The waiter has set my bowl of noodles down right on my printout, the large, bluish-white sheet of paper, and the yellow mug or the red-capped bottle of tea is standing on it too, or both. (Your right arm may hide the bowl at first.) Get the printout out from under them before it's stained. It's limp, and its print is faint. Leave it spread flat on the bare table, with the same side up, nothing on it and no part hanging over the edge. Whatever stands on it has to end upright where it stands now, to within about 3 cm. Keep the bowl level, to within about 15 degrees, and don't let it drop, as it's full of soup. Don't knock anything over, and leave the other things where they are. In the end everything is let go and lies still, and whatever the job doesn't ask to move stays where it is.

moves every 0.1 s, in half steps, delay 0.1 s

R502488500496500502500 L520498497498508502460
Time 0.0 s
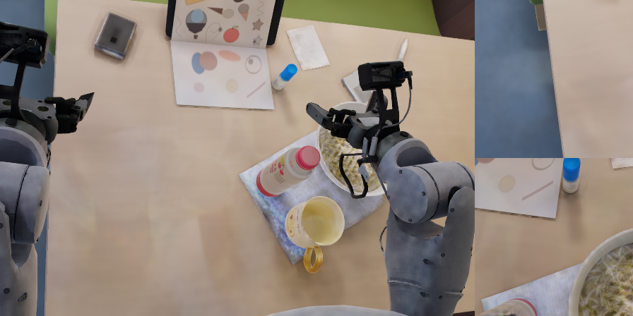C563 R601659342479558579597501525121e625656223 L482659329504560580600498496121e485652207

R504476499491500507500 L540498497495514505460
R522478499491502509460 L560494496493522507471
R538490497491502509460 L570490495493526509490
R538500495491502507460 L560490496495522507500
R538504495489502509462e536492512 L562492496495524507500
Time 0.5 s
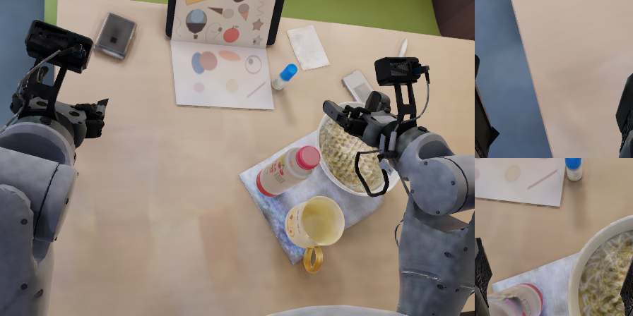C563 R605657341475563573596510525083e626656227 L494658328513565575598503480079e484652210

R539508493483502512474e546490514 L568492495493526507500
R544510494485504508488 L564492496493522507500
R546510496487502510500 L564494496493524507500e474494536
R549514492484502514500e553484505 L570494495493526509500e469492542
R550512494485504510500e565478502 L560494496495522509500
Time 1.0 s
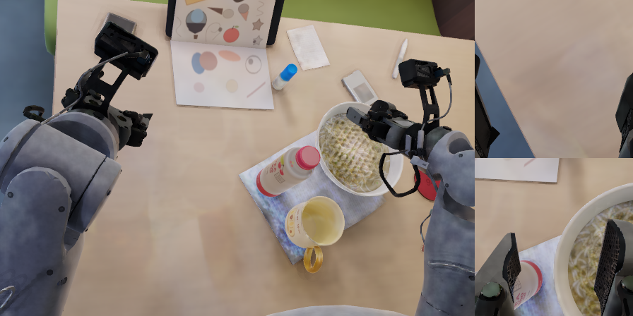C563 R614660338466570563594527521051e635653229 L512657326525572565590508457079e481651219

R555518491485502506500 L564494496493524507500
R557522487483502510500 L570496495491526509500
R553518489485504512500e552476497 L564492498495524507500e477484553
R551516491485502512500e564468498 L566492496495524507500e459476560
R559522486481500508500 L564496494493526511500
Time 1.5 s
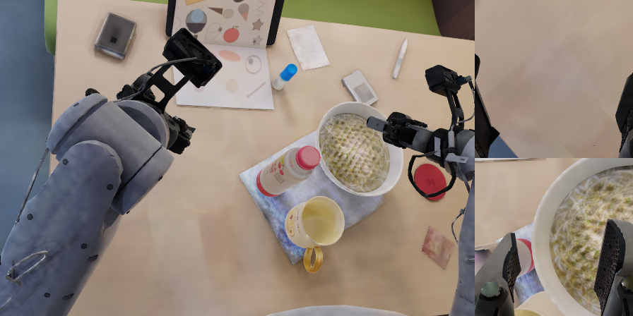C563 R626664336459574554591539516051e647648230 L529656324533578554578509439079e477647232

R555520489483502508500 L560496494493524509500
R552516493485504510500e547470502 L558496497493522509500e458452580
R553516491483502512500e557462501 L564494498493526511500e469444587
R555520487483502508500 L556494499495524511500
R553520487483502510500 L558494499493522509500
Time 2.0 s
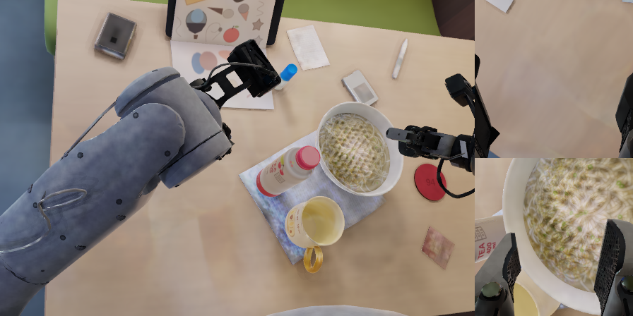C563 R638669333452576544587549509051e658642231 L544655322537583542564509424079e470638249

R553518489483502512500e541462507 L568494493491526509500e511448573
R552514493485504512500e549456506 L560492498495522509500
R553520487483502508500 L561492500495522509500
R551522487481500510500 L568496493491526509500e534452560
R543514492485502510500e531462518 L560494496495522509500
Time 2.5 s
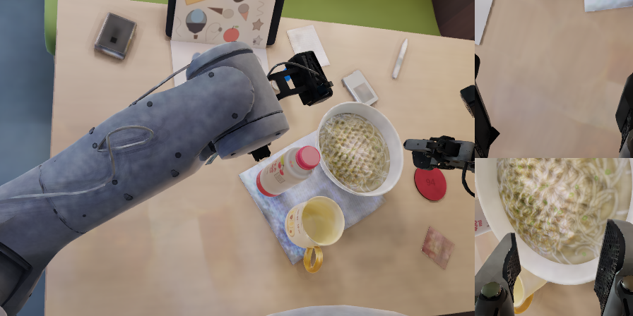C563 R651674329443576531580560499051e666633234 L562654320539589525543506410079e476627265

R540512495485502512500e535454520 L560494498495524509500
R541518491481502512500 L564494494491528509500e547448548
R535514493483502508500 L550494498493522507500e534446542
R526514497489502507500e521464524 L539496503497516506500
R522516497491500505500 L534500500497516506500
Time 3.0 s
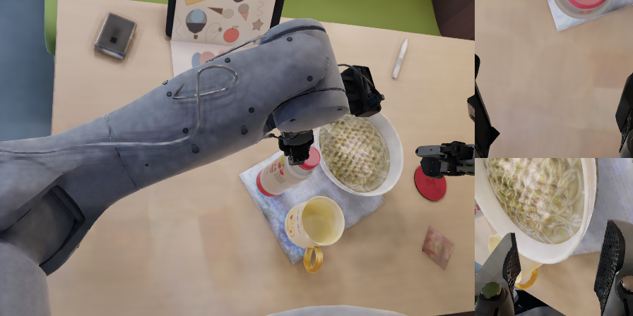C563 R658677328436573523573568490051e672626239 L575653319537592513525503403079e485616275

R524520495490500503500 L534500496495514505500e527456525
R516512500493502505500 L526500499497510504500e517452524
R510506499 L511500507501506506500
R500504502498500502500 L510504503498506502500
R494506503e509480509 L512508500e504470512
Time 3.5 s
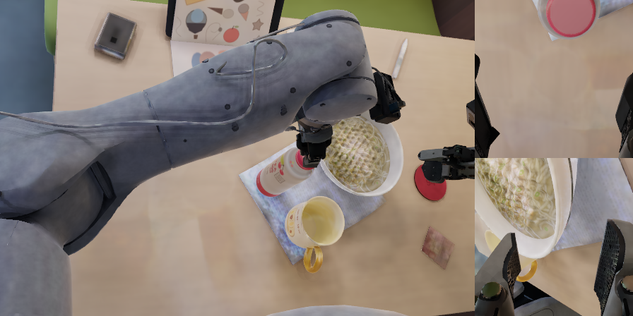C563 R661681327433572519570570485051e674621244 L582653318535594506514501401079e491608280

R494506503496500502500e511478509 L512508498498504502500e500462514
R500508498494500499500 L504508503501504506500
R496506502496500501500 L509508505
R494506503 L512508500500504500500e505472509
R494504501e505488505 L506504501e499472508
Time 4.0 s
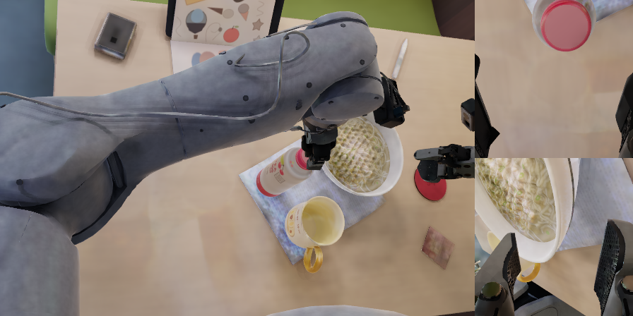C563 R660682327432571517569570483051e675619246 L586655317535594503511499401079e493603281

R498500500e506486503 L495502505
R504500498 L494502503
hold
hold
hold
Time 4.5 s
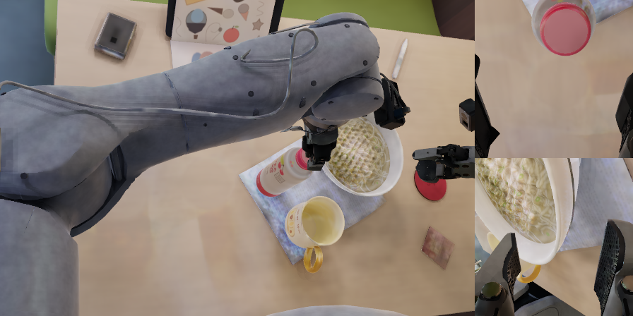C563 R659683327432571517569570483051e675617246 L585655318534594504511500401079e493601282

hold
L509520495
L517542492
L513534490
L509532495e510494501
L514532498e512492502
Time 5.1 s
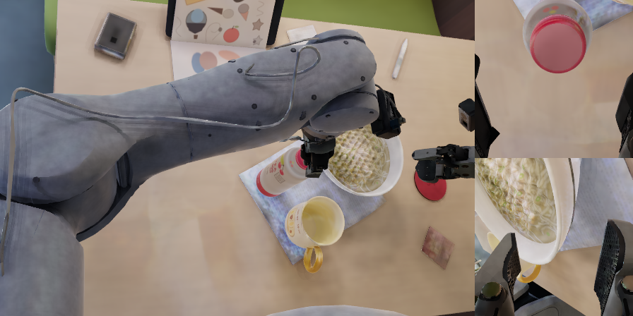C563 R659683327432571517569570483051e675617246 L588662317535594504510500401079e494603282

L510534499
L510526501
L506522499
L506520499
L506518499
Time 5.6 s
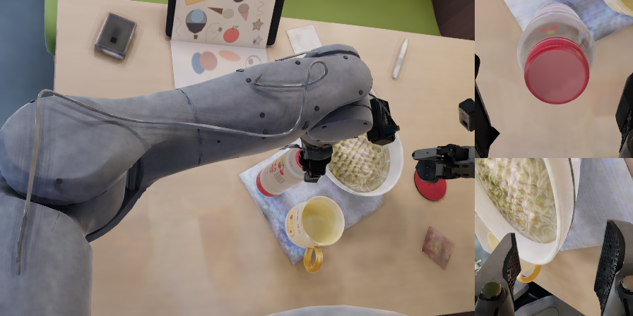C563 R659683327432571517569570483051e675617246 L590668317534594504511501401079e497603281

L506516499
L506516499
L506516499
L504512499
L502506500500500500460
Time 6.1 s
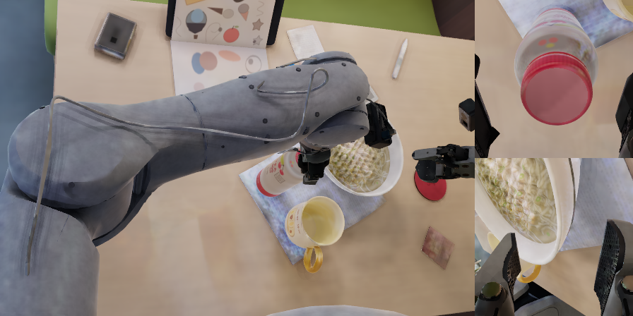C563 R659683327432571517569570483051e675617246 L591671317534594504511500401079e498604281

L502502500500500500460e502492502
L502502498500500500460e502492502
L500500502500500500460
L500500502500500500460
L500500502500500500460
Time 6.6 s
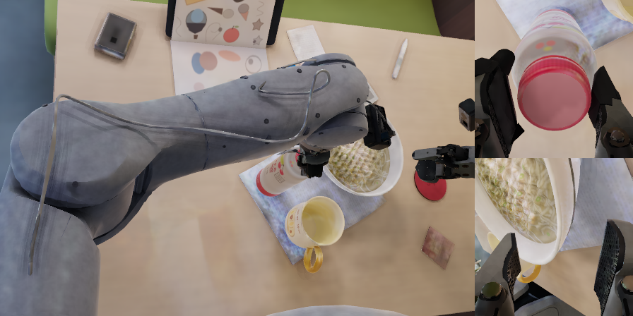C563 R659683327432571517569570483051e675617246 L591672317534594504510500401043e498603281

L502500500500500500460
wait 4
L498476500
L496454501
L471458512
L444474521
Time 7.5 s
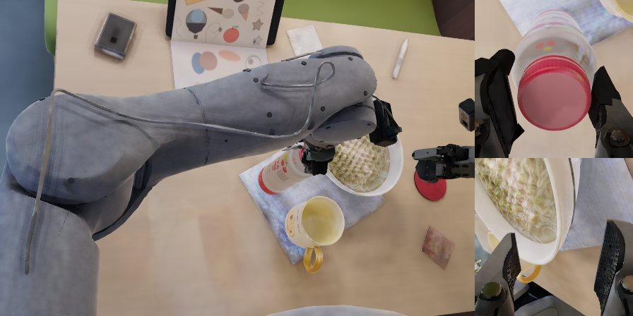C563 R659683327432571517569570483051e675617246 L590667317534594504510500401043e497601282

Re509480505 L431484525
Re511476507 L434488523
R508502497 L432494523
L431498525
L456496516
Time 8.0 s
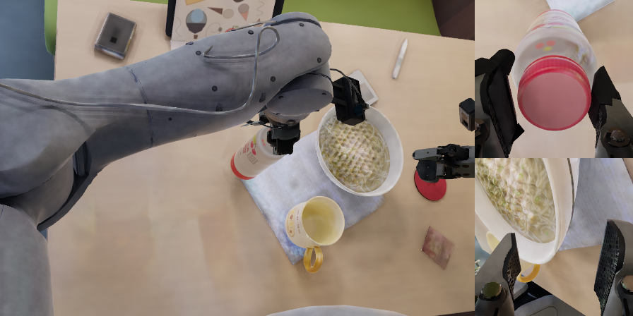C563 R659682327432571517569570483051e676614247 L571664323533594504510500401043e483600282

L458496515
Re509478505 L446496517
Re509478505 L429498525
R505502495 L454496516
L456496516
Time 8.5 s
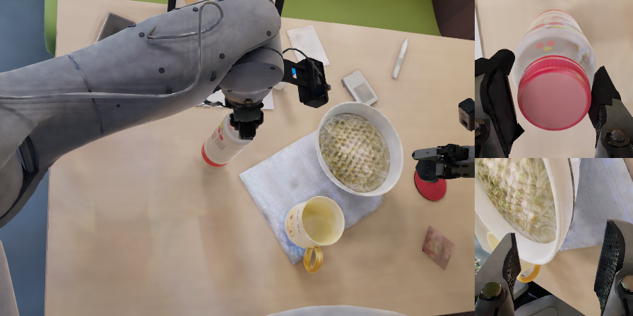C563 R659682327432571517569570483051e677613247 L559664327533594504511500401043e474599280

L446496519
L429498525
L454498518
L454498518
Re505484507 L444498519
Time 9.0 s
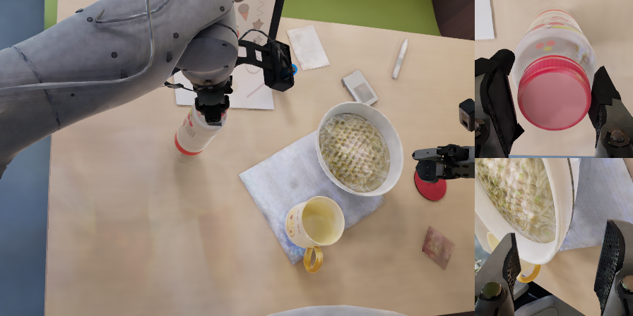C563 R659683327432571517569570483051e677612247 L546664331534594503509500400043e466598277

Re505484507 L431500527
R504500498 L452520520
L472540514
L486542502
L494532497
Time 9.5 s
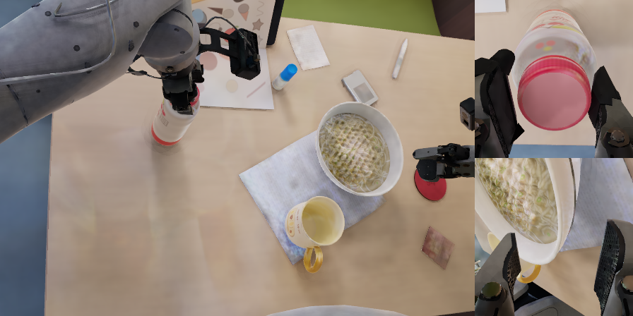C563 R659683327432571517569570483051e678610247 L535670336534594504511501401043e462599275

L500516498498500500536
L502506498498500500536
L500502498500500500530
L500502498500500500510
hold
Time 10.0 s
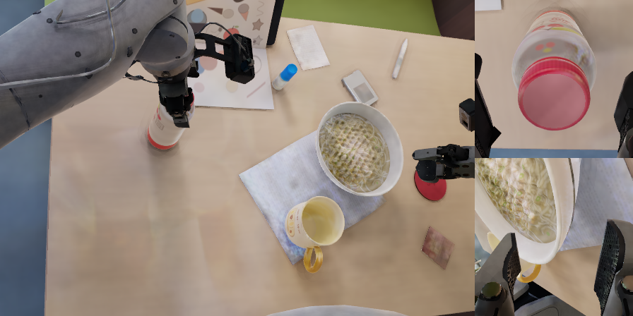C563 R659682327432571517569570483051e678610247 L535672336534594504511500401077e462600275

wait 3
L492480499500498500500
L486458498502494498500
L506442497504490498462
Re503488508 L529438490502488498462
Re503488508 L535448487501494496476
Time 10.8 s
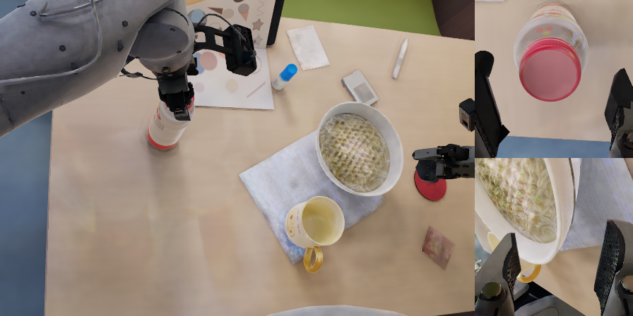C563 R659682327432571517569571483051e678610247 L535664335534594506517500401055e459598274

R504500499 L547470488503494496494
L562486484502492498500
L574490478502494498500
L547494486
L547498488500496498500
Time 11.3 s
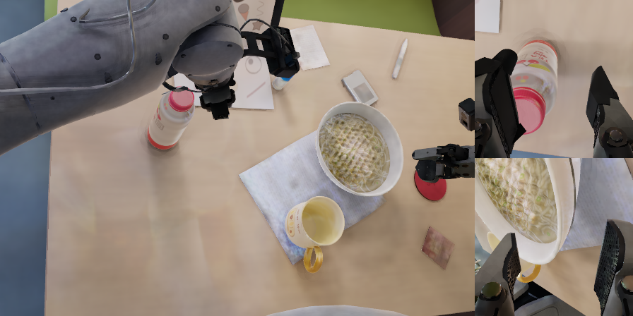C563 R659683327432571517569570483051e678609248 L549658331536593510524501403041e464597277

L559498486500492498500
L574496480500494498500
L547498486
Re501490506 L547502486502498498500
Re503488506 L557506487502492498500
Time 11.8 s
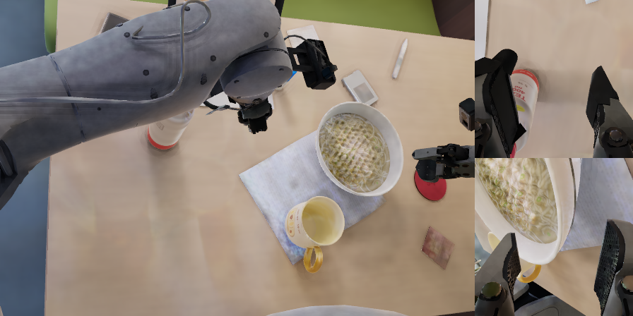C563 R659682327431571517569571483051e678608248 L562658328537592513531501405041e472598279

L574506478499494496500
L547504488
L537522491500494498500
R500504498 L543540492502488498500
L548544484500492498500
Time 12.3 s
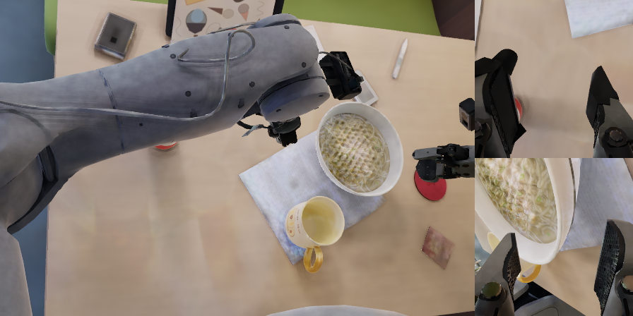C563 R659683327432571517569570483051e679607249 L576662325538591517538501408041e479602280

L533554488500492498500
L518566496502490498500
L509562493500492500500
L505560495500494498500
L504566499500492498500
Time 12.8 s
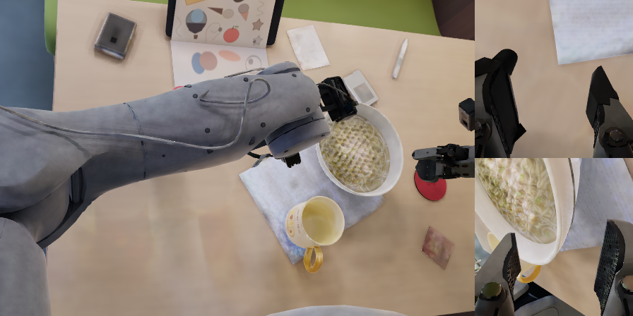C563 R659683327432571517569570483051e679607249 L581674324539590520544501410041e484608279

L498564496498492500500
Re501490506 L499562496500494498500
Re501488506 L500568500500492498500
L498562496500494500500e512538480
R508494497 L499554496500494500500e512536480
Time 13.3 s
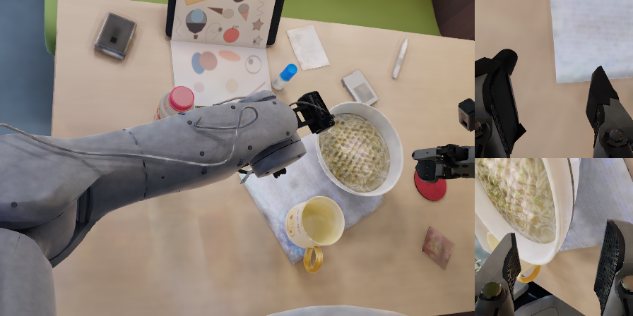C563 R659682328432571517569570483051e679605249 L580692324538589524550502414041e487616275

R511496491 L504550498499494496500
R513496490 L502544498500494498500
R511496491 L498536498
R509496493 L502526498
R499504496 L500522500500498500500
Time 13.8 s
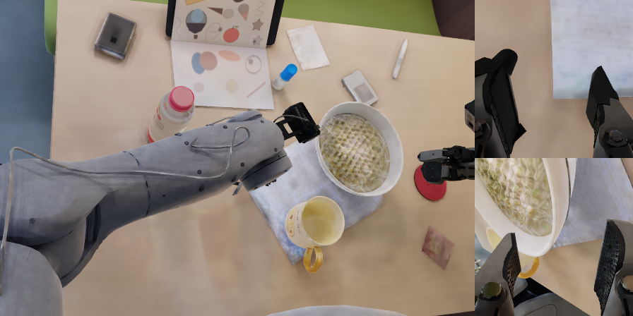C563 R662681326432571517569570483051e679605248 L581702324538589525554501416041e489622272

R492510501 L502520500
R490512501 L500518500
R488512500 L500516498500498498500
R490512499 L500516498
R490512497 L500516500
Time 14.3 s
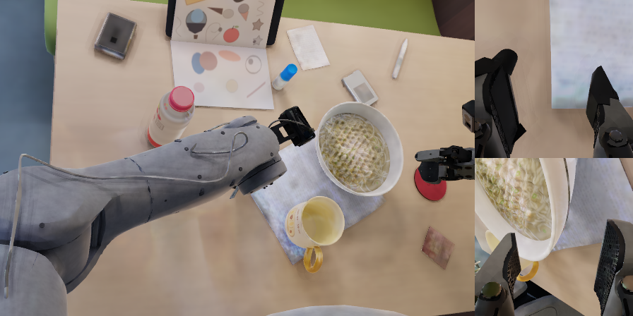C563 R660683327432571518569570483051e679605248 L581706323539588526555500417041e491624271

R492510497 L500512502
R494508497 L502506498
R496504499
R498504498
R498504498
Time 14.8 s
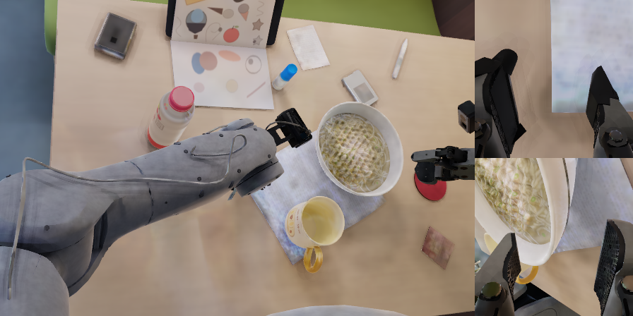C563 R660684327432571517569570483051e679606249 L581707324539588526556500417041e491624270

R498502498
hold
hold
hold
hold
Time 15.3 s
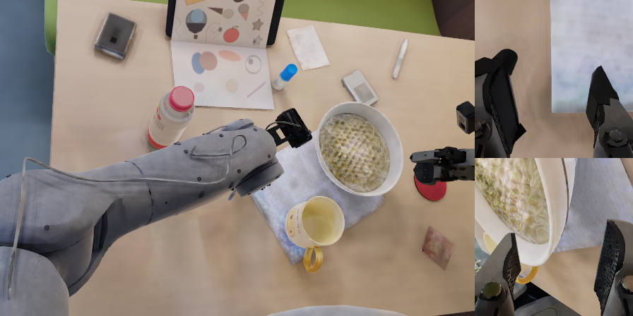C563 R659684326432571517569570483051e679606249 L581707324539588526556500417041e491624270

R496504499 L500506500
R492508499 L500510500
R492510497 L500512500
R490512497 L502510498
R488514498 L502510498
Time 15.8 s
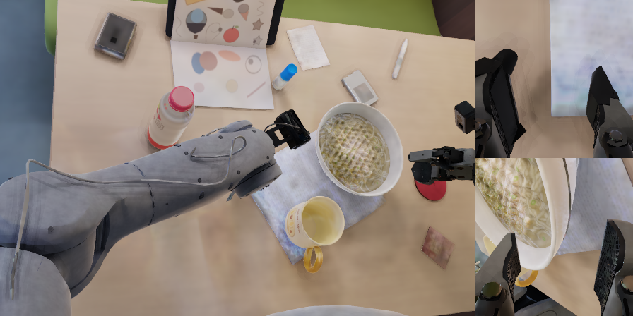C563 R658685327432571518569570484051e679606249 L581709323539588526555500417041e492625270

R489514495 L502510498
R491514495 L500510500
R489514495 L500508500
R489514495 L500508500
R489514495 L500508500
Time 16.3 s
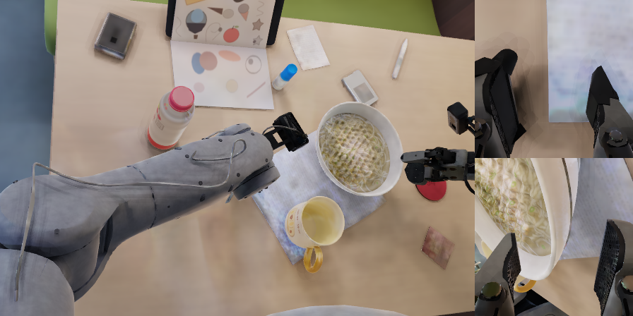C563 R655688327432571518569571484051e679607249 L581711323539588526555500417041e493625269

R500500500 L500500500
R500500500 L500500500
hold
hold
hold
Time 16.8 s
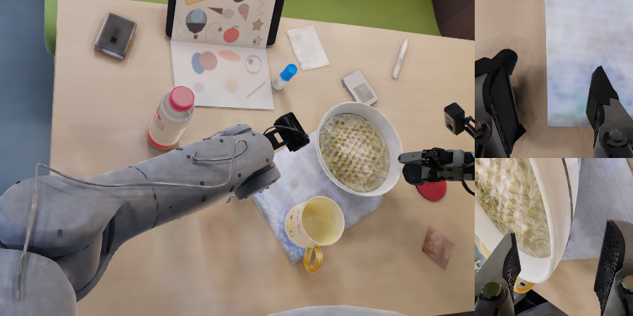C563 R655688327432571517569570483051e678608249 L582711323539588526555500417041e493626269

hold
R490512503
R480522505
R474526503 L498502500
R478526501 L498506500
R486520498 L498506500
R496510497500500502460 L498504500500498500460
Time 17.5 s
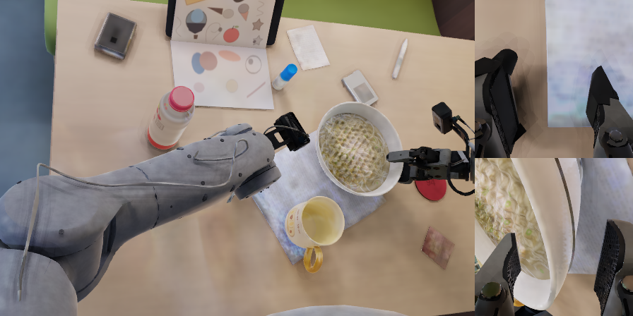C563 R651693328432571518569570484051e677610251 L582711324539588526555500417041e494626269

R499504496500500500460 L498504498500498500460
R499502496498500500463 L498504496500500500474
R499502496498500500482 L498504498500500500492
R498500498500500502492 L498504500500500500492
R498498500500500502492 L498502500500500500492
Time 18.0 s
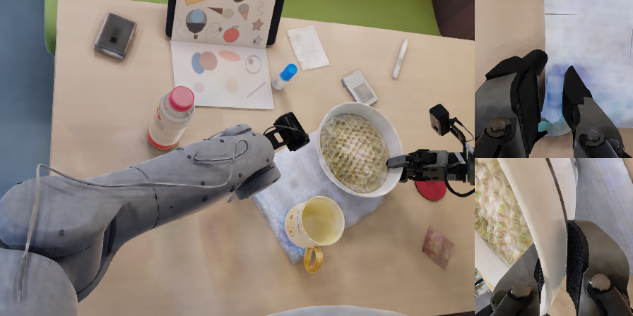C563 R651694328432571517569570483009e677610251 L582712324539588526556500417009e494626269

R498498500500500500492
R498490500 L498500500
R498482500 L498498500
R500480502 L498496500
R501484506
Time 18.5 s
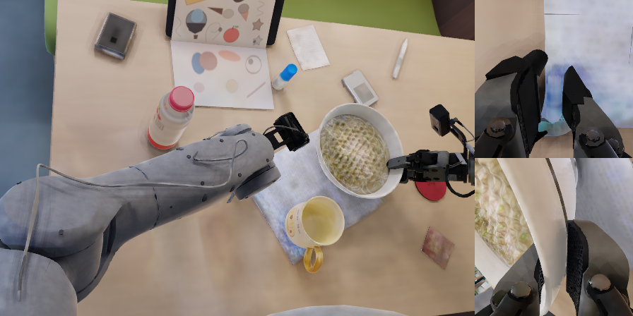C563 R650692327432572516569570483009e677609250 L582712323539588526556500417009e494626269

R501484506 L498496500
R501480506 L500494502
R501476508 L500492502
R501478508 L500492502
R499484508 L502492504
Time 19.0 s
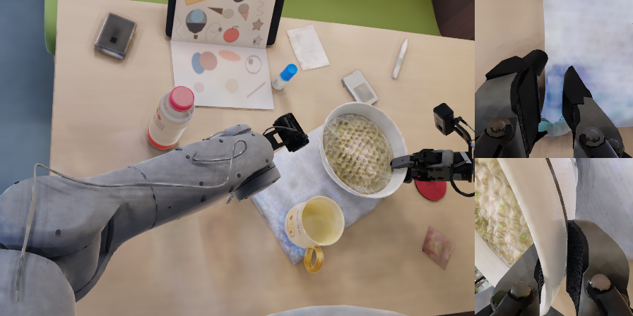C563 R651690326432572516569570482009e678608249 L581711323539588526556500417009e493626269

R499488508 L502494504
R499490508 L502494504
R499490510 L502494504
R499492510 L504494503
R499492510 L502494504
R499494506 L502496502
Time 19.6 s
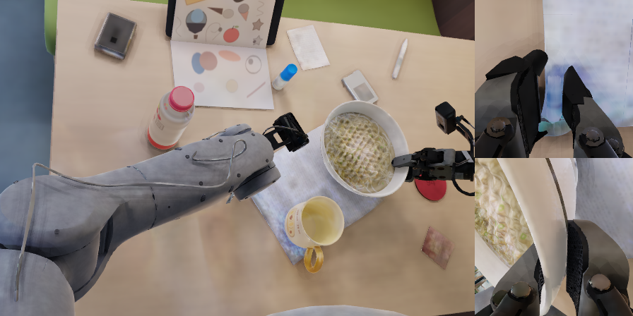C563 R651689327432571517569570483009e679607249 L581711323539588526556500417009e493626269

R501496504
hold
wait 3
L487500496
L473500491500502500492
L452502484
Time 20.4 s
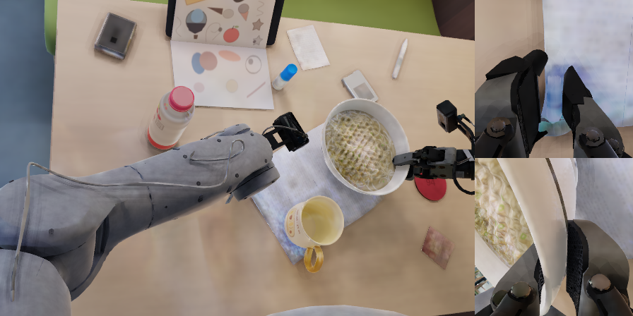C563 R651688328432571517569570483009e679607249 L580710323540588526556500417009e490625269

L437502478500504502492
L430504475
L430504473500504502492
L447504479
L447506477498504500492
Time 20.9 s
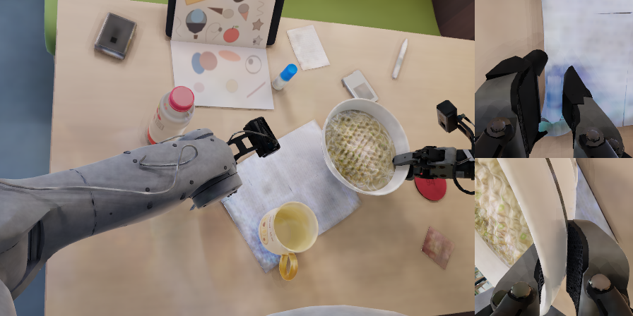C563 R651688328432571517569570483009e679607249 L564710318539588526554501416009e475625267

L440504473e442504471
L447506479500504502492e452504472
R500508500 L449504476
R500514500 L440502473500504500492
R498514498 L445506479
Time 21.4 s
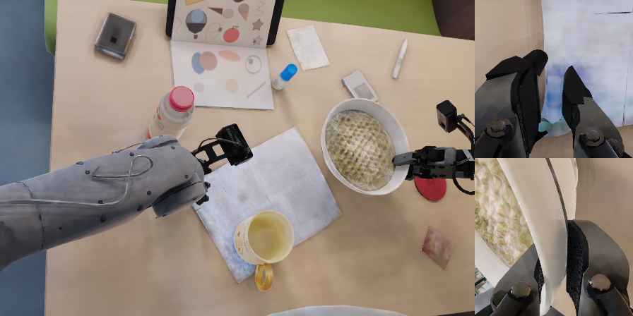C563 R651689328432571518569571483009e678607249 L551710313540588525551501414009e462624261

R499518496 L447506477498504500492
R501522496 L442502471
R501522496 L445506477
R499520496 L447506477500504500492
R499522496 L440504471500506500492
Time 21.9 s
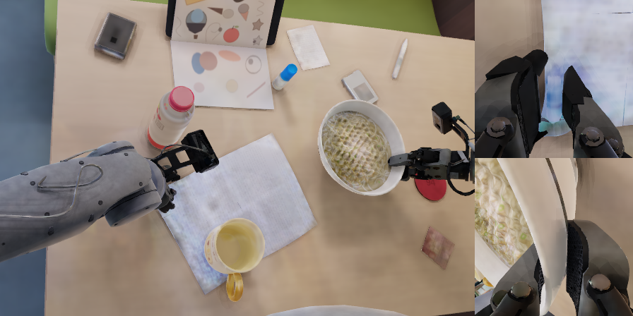C563 R650692328431571518569571483009e677610250 L536710308542588524549500413009e449620254

R501518496 L445506477e465494464
R501512494 L449504476498504502492e467494464
R501506496 L442502473
R501506496 L445504479
R501506496500500500536 L449504478500504500492
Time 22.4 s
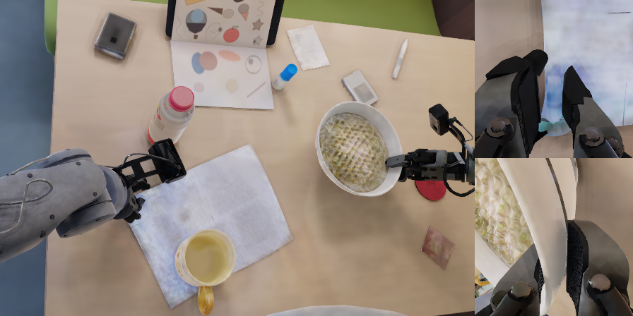C563 R650694328432571518569571483009e676611251 L523710303541588522547500412009e441616247

R499506496500500500536 L446504475
R503508492498500498527 L447508477
R503508492498500498508 L463506481
R515494490 L484504488498502500528
R527478490 L495504493498502500528
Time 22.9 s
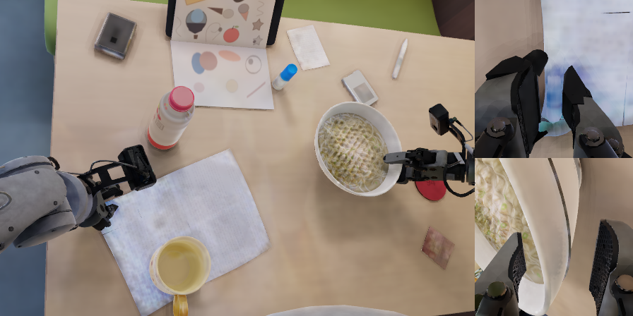C563 R651694328431570518568571483044e677609250 L512710299542588522545500411015e435611241

R547452488 L499480494500506500521
R561434486 L499458496500510498505
R563424492502500498540 L514430486502516498505
R558420493500500498540 L527414472502522498500
R538440499502502500540 L539426461501522496500
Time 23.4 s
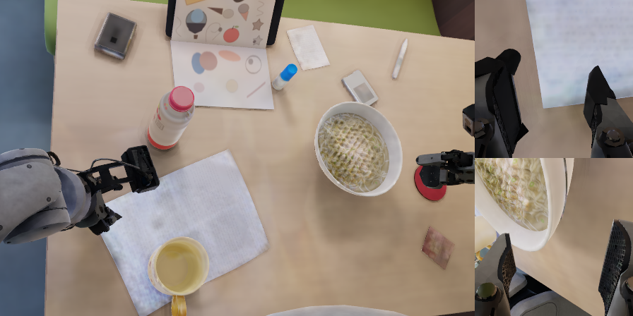C563 R663678324431571516569571483076e680603247 L515698295546588516534499406039e432607239

R525462503502502500540 L540448463503518496500e492496485
R516474498500500500532 L541458456501518496500e496502488
R510482501502500500517 L526474470500510498500
R504492501502500500505 L525480473500510498500
L526480470500512498500
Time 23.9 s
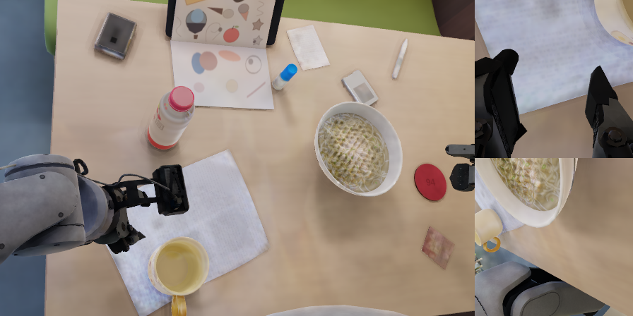C563 R668673324432571517569570483120e682600246 L523688287550586512523500403039e430605237

L526480470500514498500
L521484477500512498500
L520488479500508498500
L516490482500506498500
L514496486
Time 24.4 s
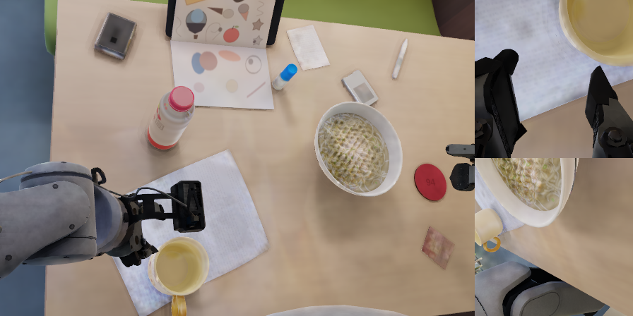C563 R667673324432571517569571483120e682600246 L528684282552585508515500401039e431605238

L513504490500504500500
L513506492
L513506490500504500500
L513508490
L509508491
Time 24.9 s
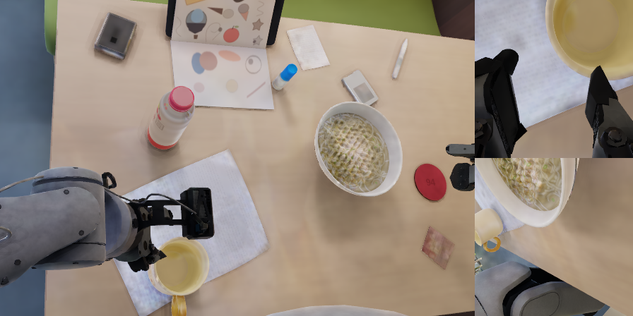C563 R667672324432571517569571484120e682600246 L532684280553585507512501401039e431606239

Re501490504 L505506493
Re501490504 L501504496
L499504496
L499504496
R500504498 L499504496
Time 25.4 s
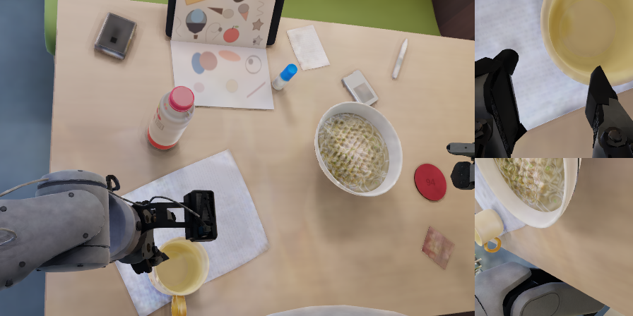C563 R667672324431571518569571484120e682599246 L532684279553585507512500401039e432607239

hold
hold
hold
hold
hold
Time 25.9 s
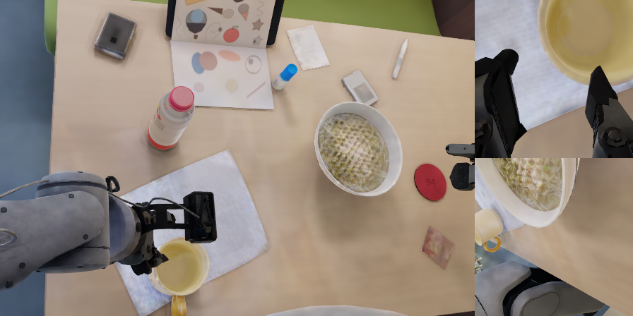C563 R667672324431571517569571484120e682599246 L532684279553585506512500401039e433608240

L513516508
L524532515
L528538513
L523532507
L519526504
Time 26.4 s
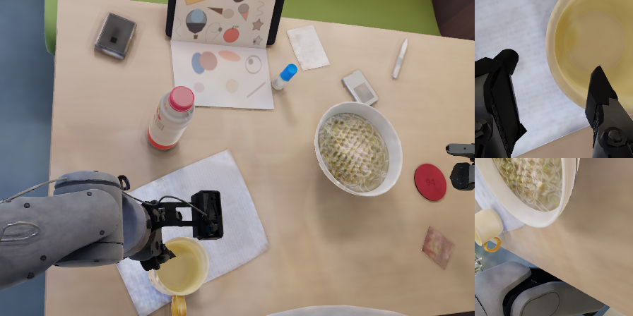C563 R667672324431571517569571484120e682599246 L537691281552585506511500401039e436612243

L513520504
L510518503
L508514503
L508514501
L508512503
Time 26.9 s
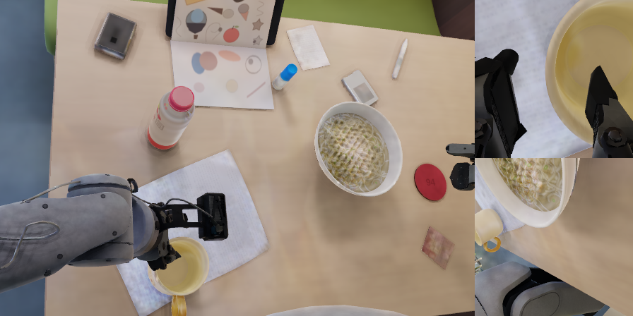C563 R667672324431571517569571484120e682599246 L540695282552585506511500401039e439615245

L508512503
L508512503
L504508501500502500460
L502502500500502500460
L500500502500500500475
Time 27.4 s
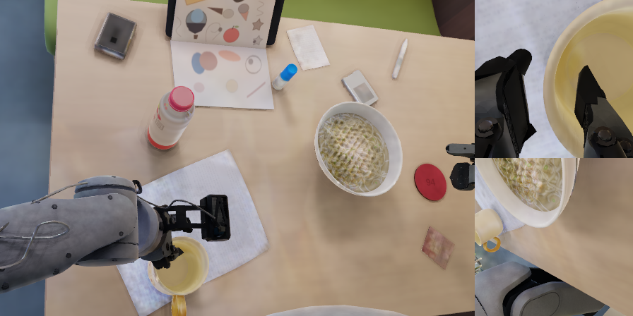C563 R667672324431571517569571484120e682599246 L541698282552585505510500401006e441616246

L501500504500500500495
L500498502500500500495
L498498502500498500495
hold
hold
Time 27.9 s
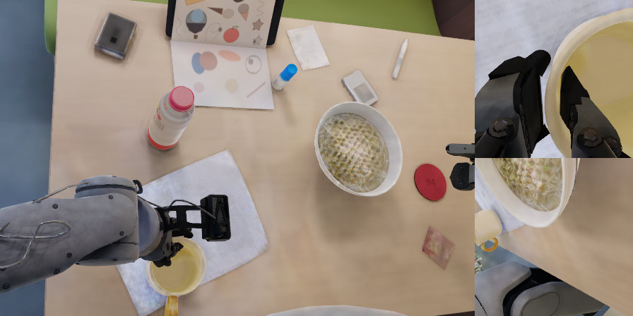C563 R667672324431571517569571484120e682599246 L541698282552585506511500401006e441616247

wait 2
L502476502
L504454501
L534458514
L557476523
L572482523
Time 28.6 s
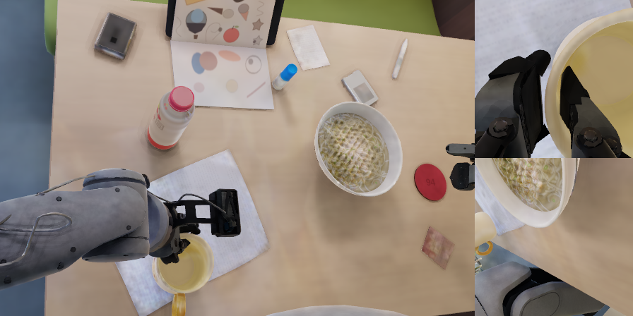C563 R667672324431571517569571484120e682599246 L547691283552585505511500401006e444616250

L570490527
L572496527
L572498525e560532529
L548498516e540524513
L548500516
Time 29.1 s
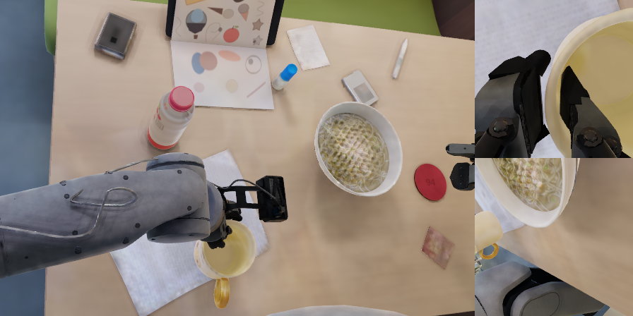C563 R667672324431571517569571484120e682599246 L562689289552585506511500401006e456622258

L559502521
L573498523
L549498518
L547498518
L559500523
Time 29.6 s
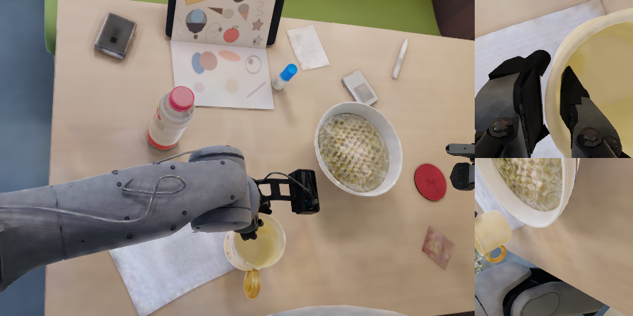C563 R667672324431571517569571484120e682599246 L575690293552585506511500401006e468625263

L574496525
L547498518e547512506
L547500518e549512504
L561502520
L573498521
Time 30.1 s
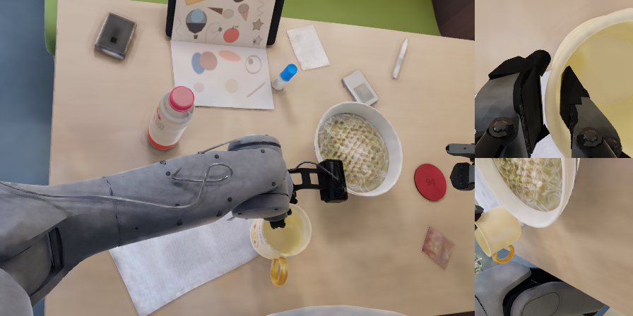C563 R667672324431571517569571484120e682599246 L589690299552585506511500401006e482627267

L548498516
L547500518
L559502523
L572500523
L551520518
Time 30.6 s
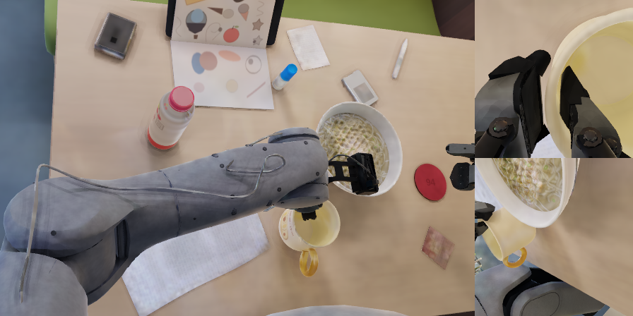C563 R667672324431571517569571484120e682599246 L604690303552585505511500401006e498625269

L530542512
L509544505
L503532496
L501516496500502500535
L501506496500502500535
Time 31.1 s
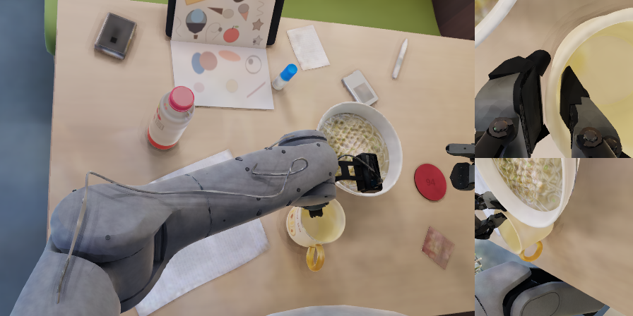C563 R667672324431571517569571484120e682599246 L609697306552585506511500401010e507625268

L502502498500500500526
L502502498500500500507
hold
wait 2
L492480499
L484460498
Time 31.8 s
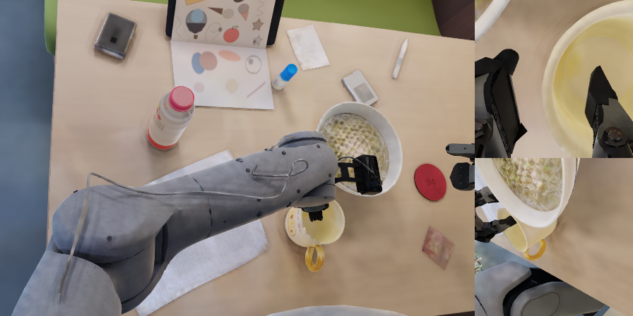C563 R667672324431571517569571484120e682599246 L609697305552585506511500401039e506625268

L466428504500500502500
L453408508501500506500
L432414523501500506539e439490514
L417428531501500504539e435492508
L420452534501498504525
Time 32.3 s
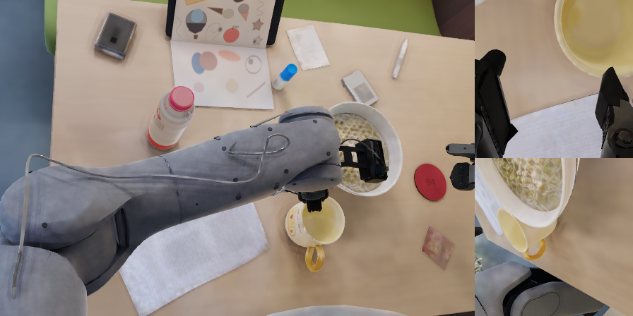C563 R667672324431571517569571484120e682599246 L594679308548588505511500401072e494622272

L433466531501500504506
L439470528
L458480521
L458480521500500502500
L446476521501502504500
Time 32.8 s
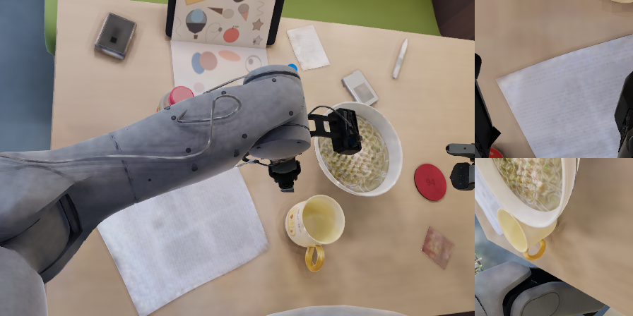C563 R667672324431571517569571484120e682599246 L581673313546589504511500401077e483620273

L434472533502498504500
L458482521
L458482519500500502500
L446478521499502504500e463466509
L432472533e457458510
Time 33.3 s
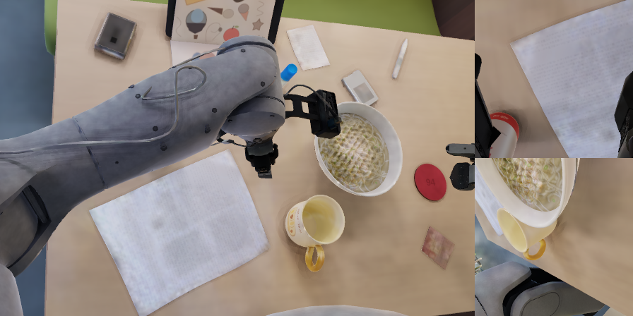C563 R667672324431571517569571484120e682599246 L569669318543590504510499401077e476616273

L455480524
L456482522502498504500
L448478523501500504500
L433474531501500504500
L456482522e474466503
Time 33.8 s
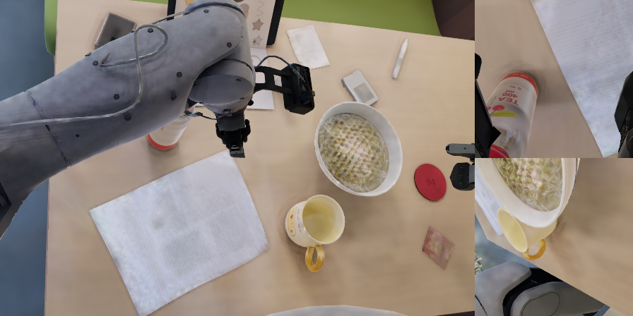C563 R667672324431571517569571484120e682599246 L553664324540592504510500400077e467609274

L456482522501498504500e474462505
L443478525
L432474533501498506500
L454482522
L464484519
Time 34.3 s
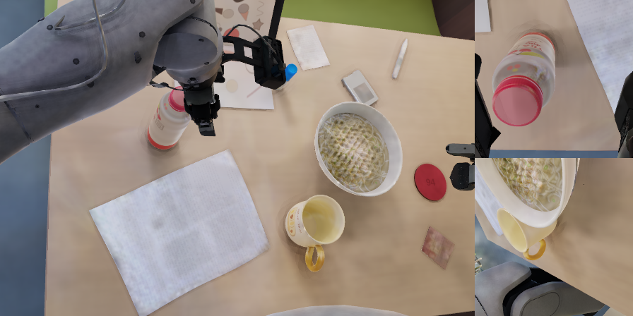C563 R667672324431571517569571484120e682599246 L541659330537593504511500401077e461602273

L460486517500500502500e482466500
L456484522e482460502
L464486519501500504500
L473490513
L479492509
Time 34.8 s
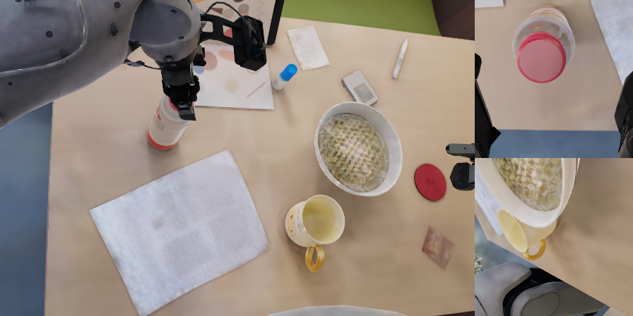C563 R667672324431571517569571484120e682599246 L533657334536593504510500401077e458596273

L483494508500500502500e492476501
L485498508e496476502
L485502510
L487506508
L489508507500500502500
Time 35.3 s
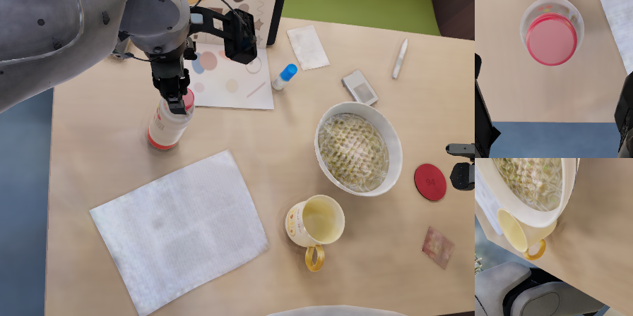C563 R667672324431571517569571484120e682599246 L530657335535594504510500401077e457594274

L493506505
L496502502
Le498490502
Le498490500
hold
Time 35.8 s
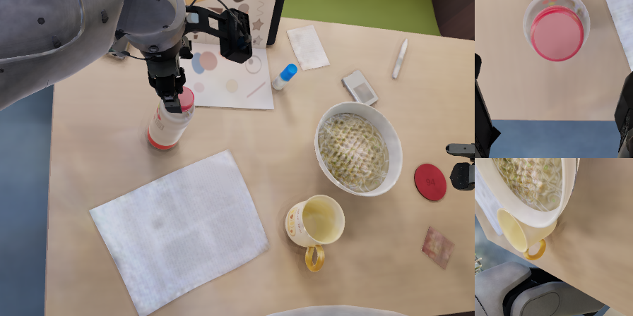C563 R667672324431571517569571484120e682599246 L529658336534594503510500400077e457593274

hold
hold
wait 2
L508520499
L516538498
L518548496
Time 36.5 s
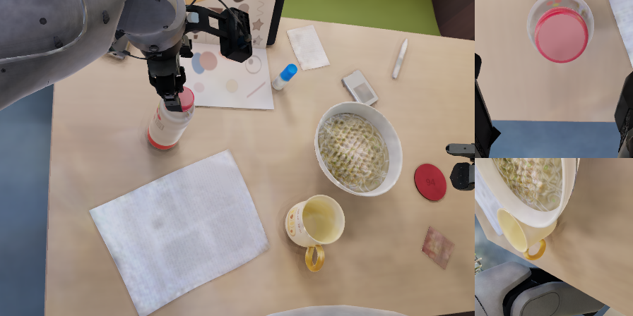C563 R667672324431571517569571484120e682599246 L530661336534594504510501401077e458594274

L516542496
L512534496
L512526496
L510522499
L508518499
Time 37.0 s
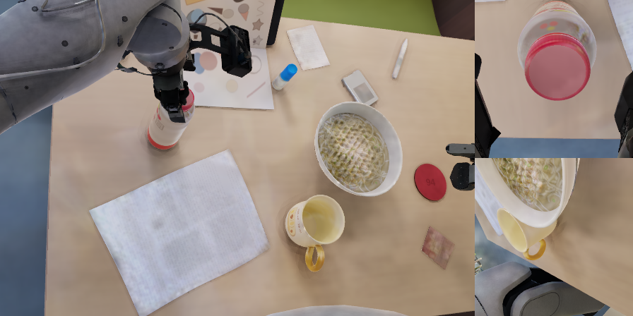C563 R667672324431571517569571484120e682599246 L533668336534594504510500401077e460598275

L506518499
L506516499
L508516497
L508516497
L506510497500500500460
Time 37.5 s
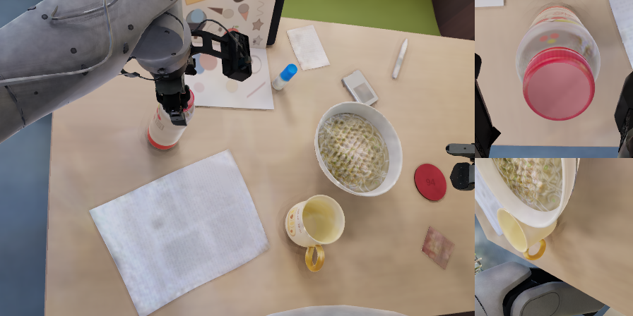C563 R667672324431571517569571484120e682599246 L534672336534594504510500401077e462599275

L502506498500500500460
L502502498500500500460
L502502498500500500460
L502502498500500500460
L502502498500500500460
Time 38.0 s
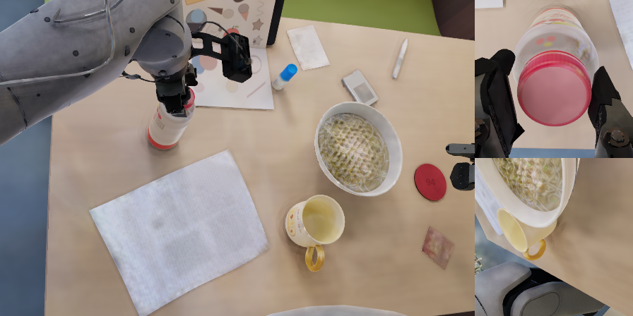C563 R667672324431571517569571484120e682599246 L534672336534594504511500401043e462599275

L502502498500500500460
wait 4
L502478500
L504456498
L531456494
L557468489
L572476479
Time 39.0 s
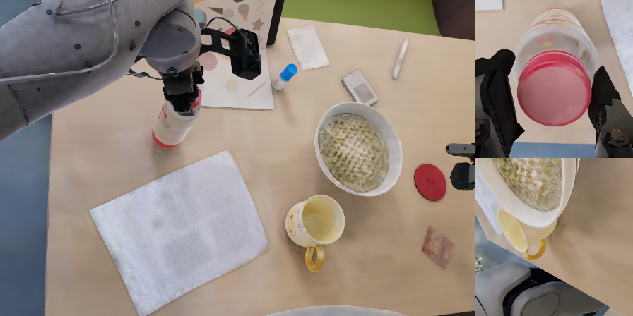C563 R667672324431571517569571484120e682599246 L538667335534594504512500401043e463598276

L572482479
L572488481
L574492478
L549494486
L548494484
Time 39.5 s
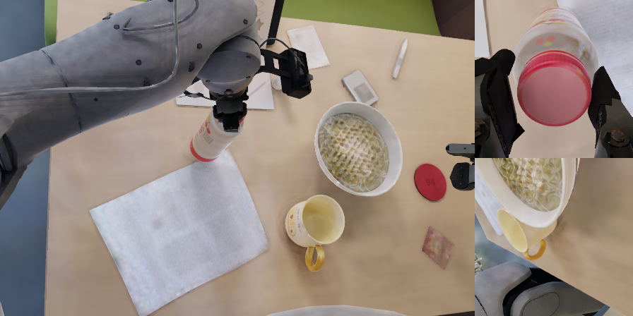C563 R667672324431571517569571484120e682599246 L556665329534594504511500401043e472598279

L558496482
L574496476
L547496486
L545498486
L557498485
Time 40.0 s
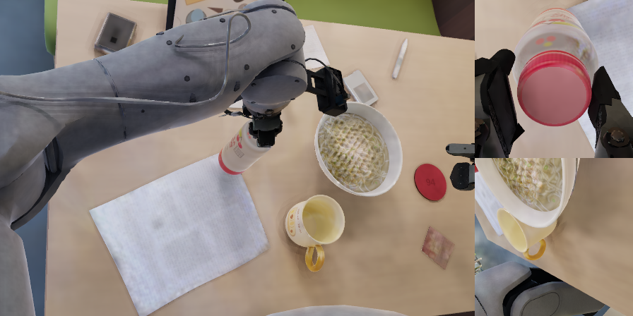C563 R667672324431571517569571484120e682599246 L569664324534594504512500401043e481599281

L572496477
L547496486
L545500488
L557502487
L572500477
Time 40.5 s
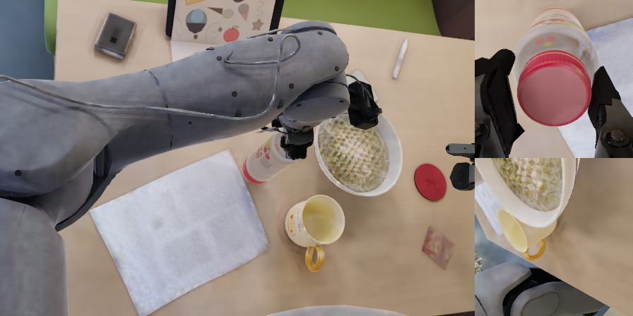C563 R667672324431571517569571484120e682599246 L582664320534594504511500401043e490600282

L550520483
L529540492
L510540499
L504526499
L500510502500500500536
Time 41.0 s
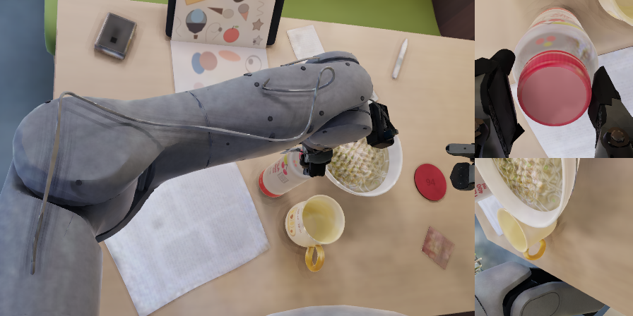C563 R667672324431571517569571484120e682599246 L592671317534594504511500401043e499602281

L500502502500500500536
L502498502500500500530
L502498502500500500510
hold
hold
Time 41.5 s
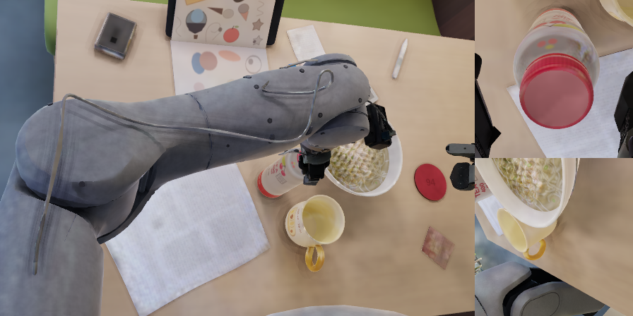C563 R667672324431571517569571484120e682599246 L592672317534594504511500401077e499602281

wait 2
L494482501
L488466500
L478438499502500500540
L469420498502500500540
L465414494502500500530
L463418491500500500511
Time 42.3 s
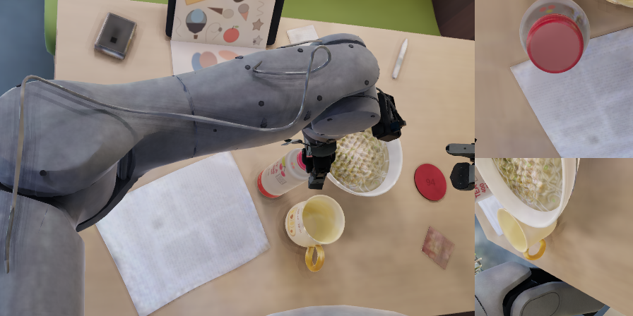C563 R667672324431571517569571484120e682599246 L587659316534594504511500401114e493598283

L470438490
L479456495
L490480497e482470504
L496492501e490474503
L494500503
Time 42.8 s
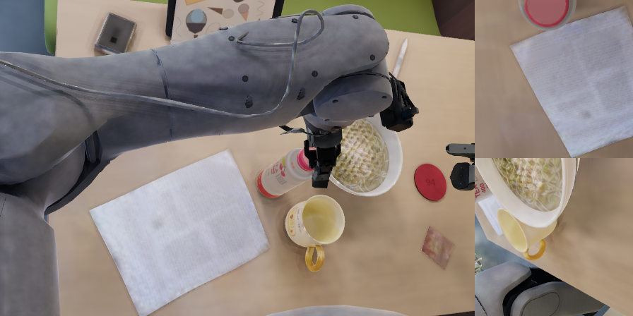C563 R667672324431571517569571484120e682599246 L582648314534594503510499401120e487591284

hold
hold
hold
hold
hold
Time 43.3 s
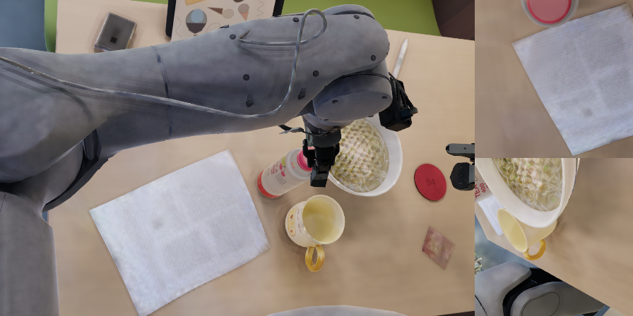C563 R667672324431571517569571484120e682599246 L581648314534594503511500401120e486590284

hold
hold
hold
hold
hold
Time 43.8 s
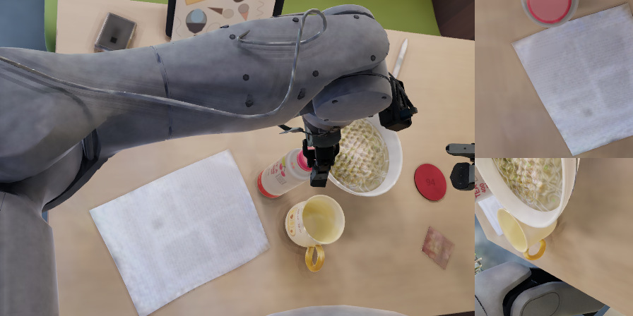C563 R667672324431571517569571484120e682599246 L581648314534594503511500401120e486590284

hold
hold
hold
hold
hold
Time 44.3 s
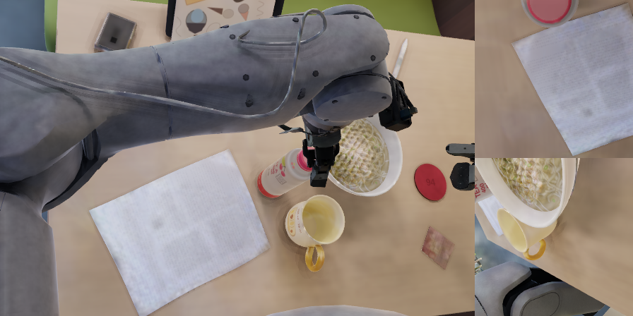C563 R667672324431571517569571484120e682599246 L581648314534594503511500401120e486590284

done
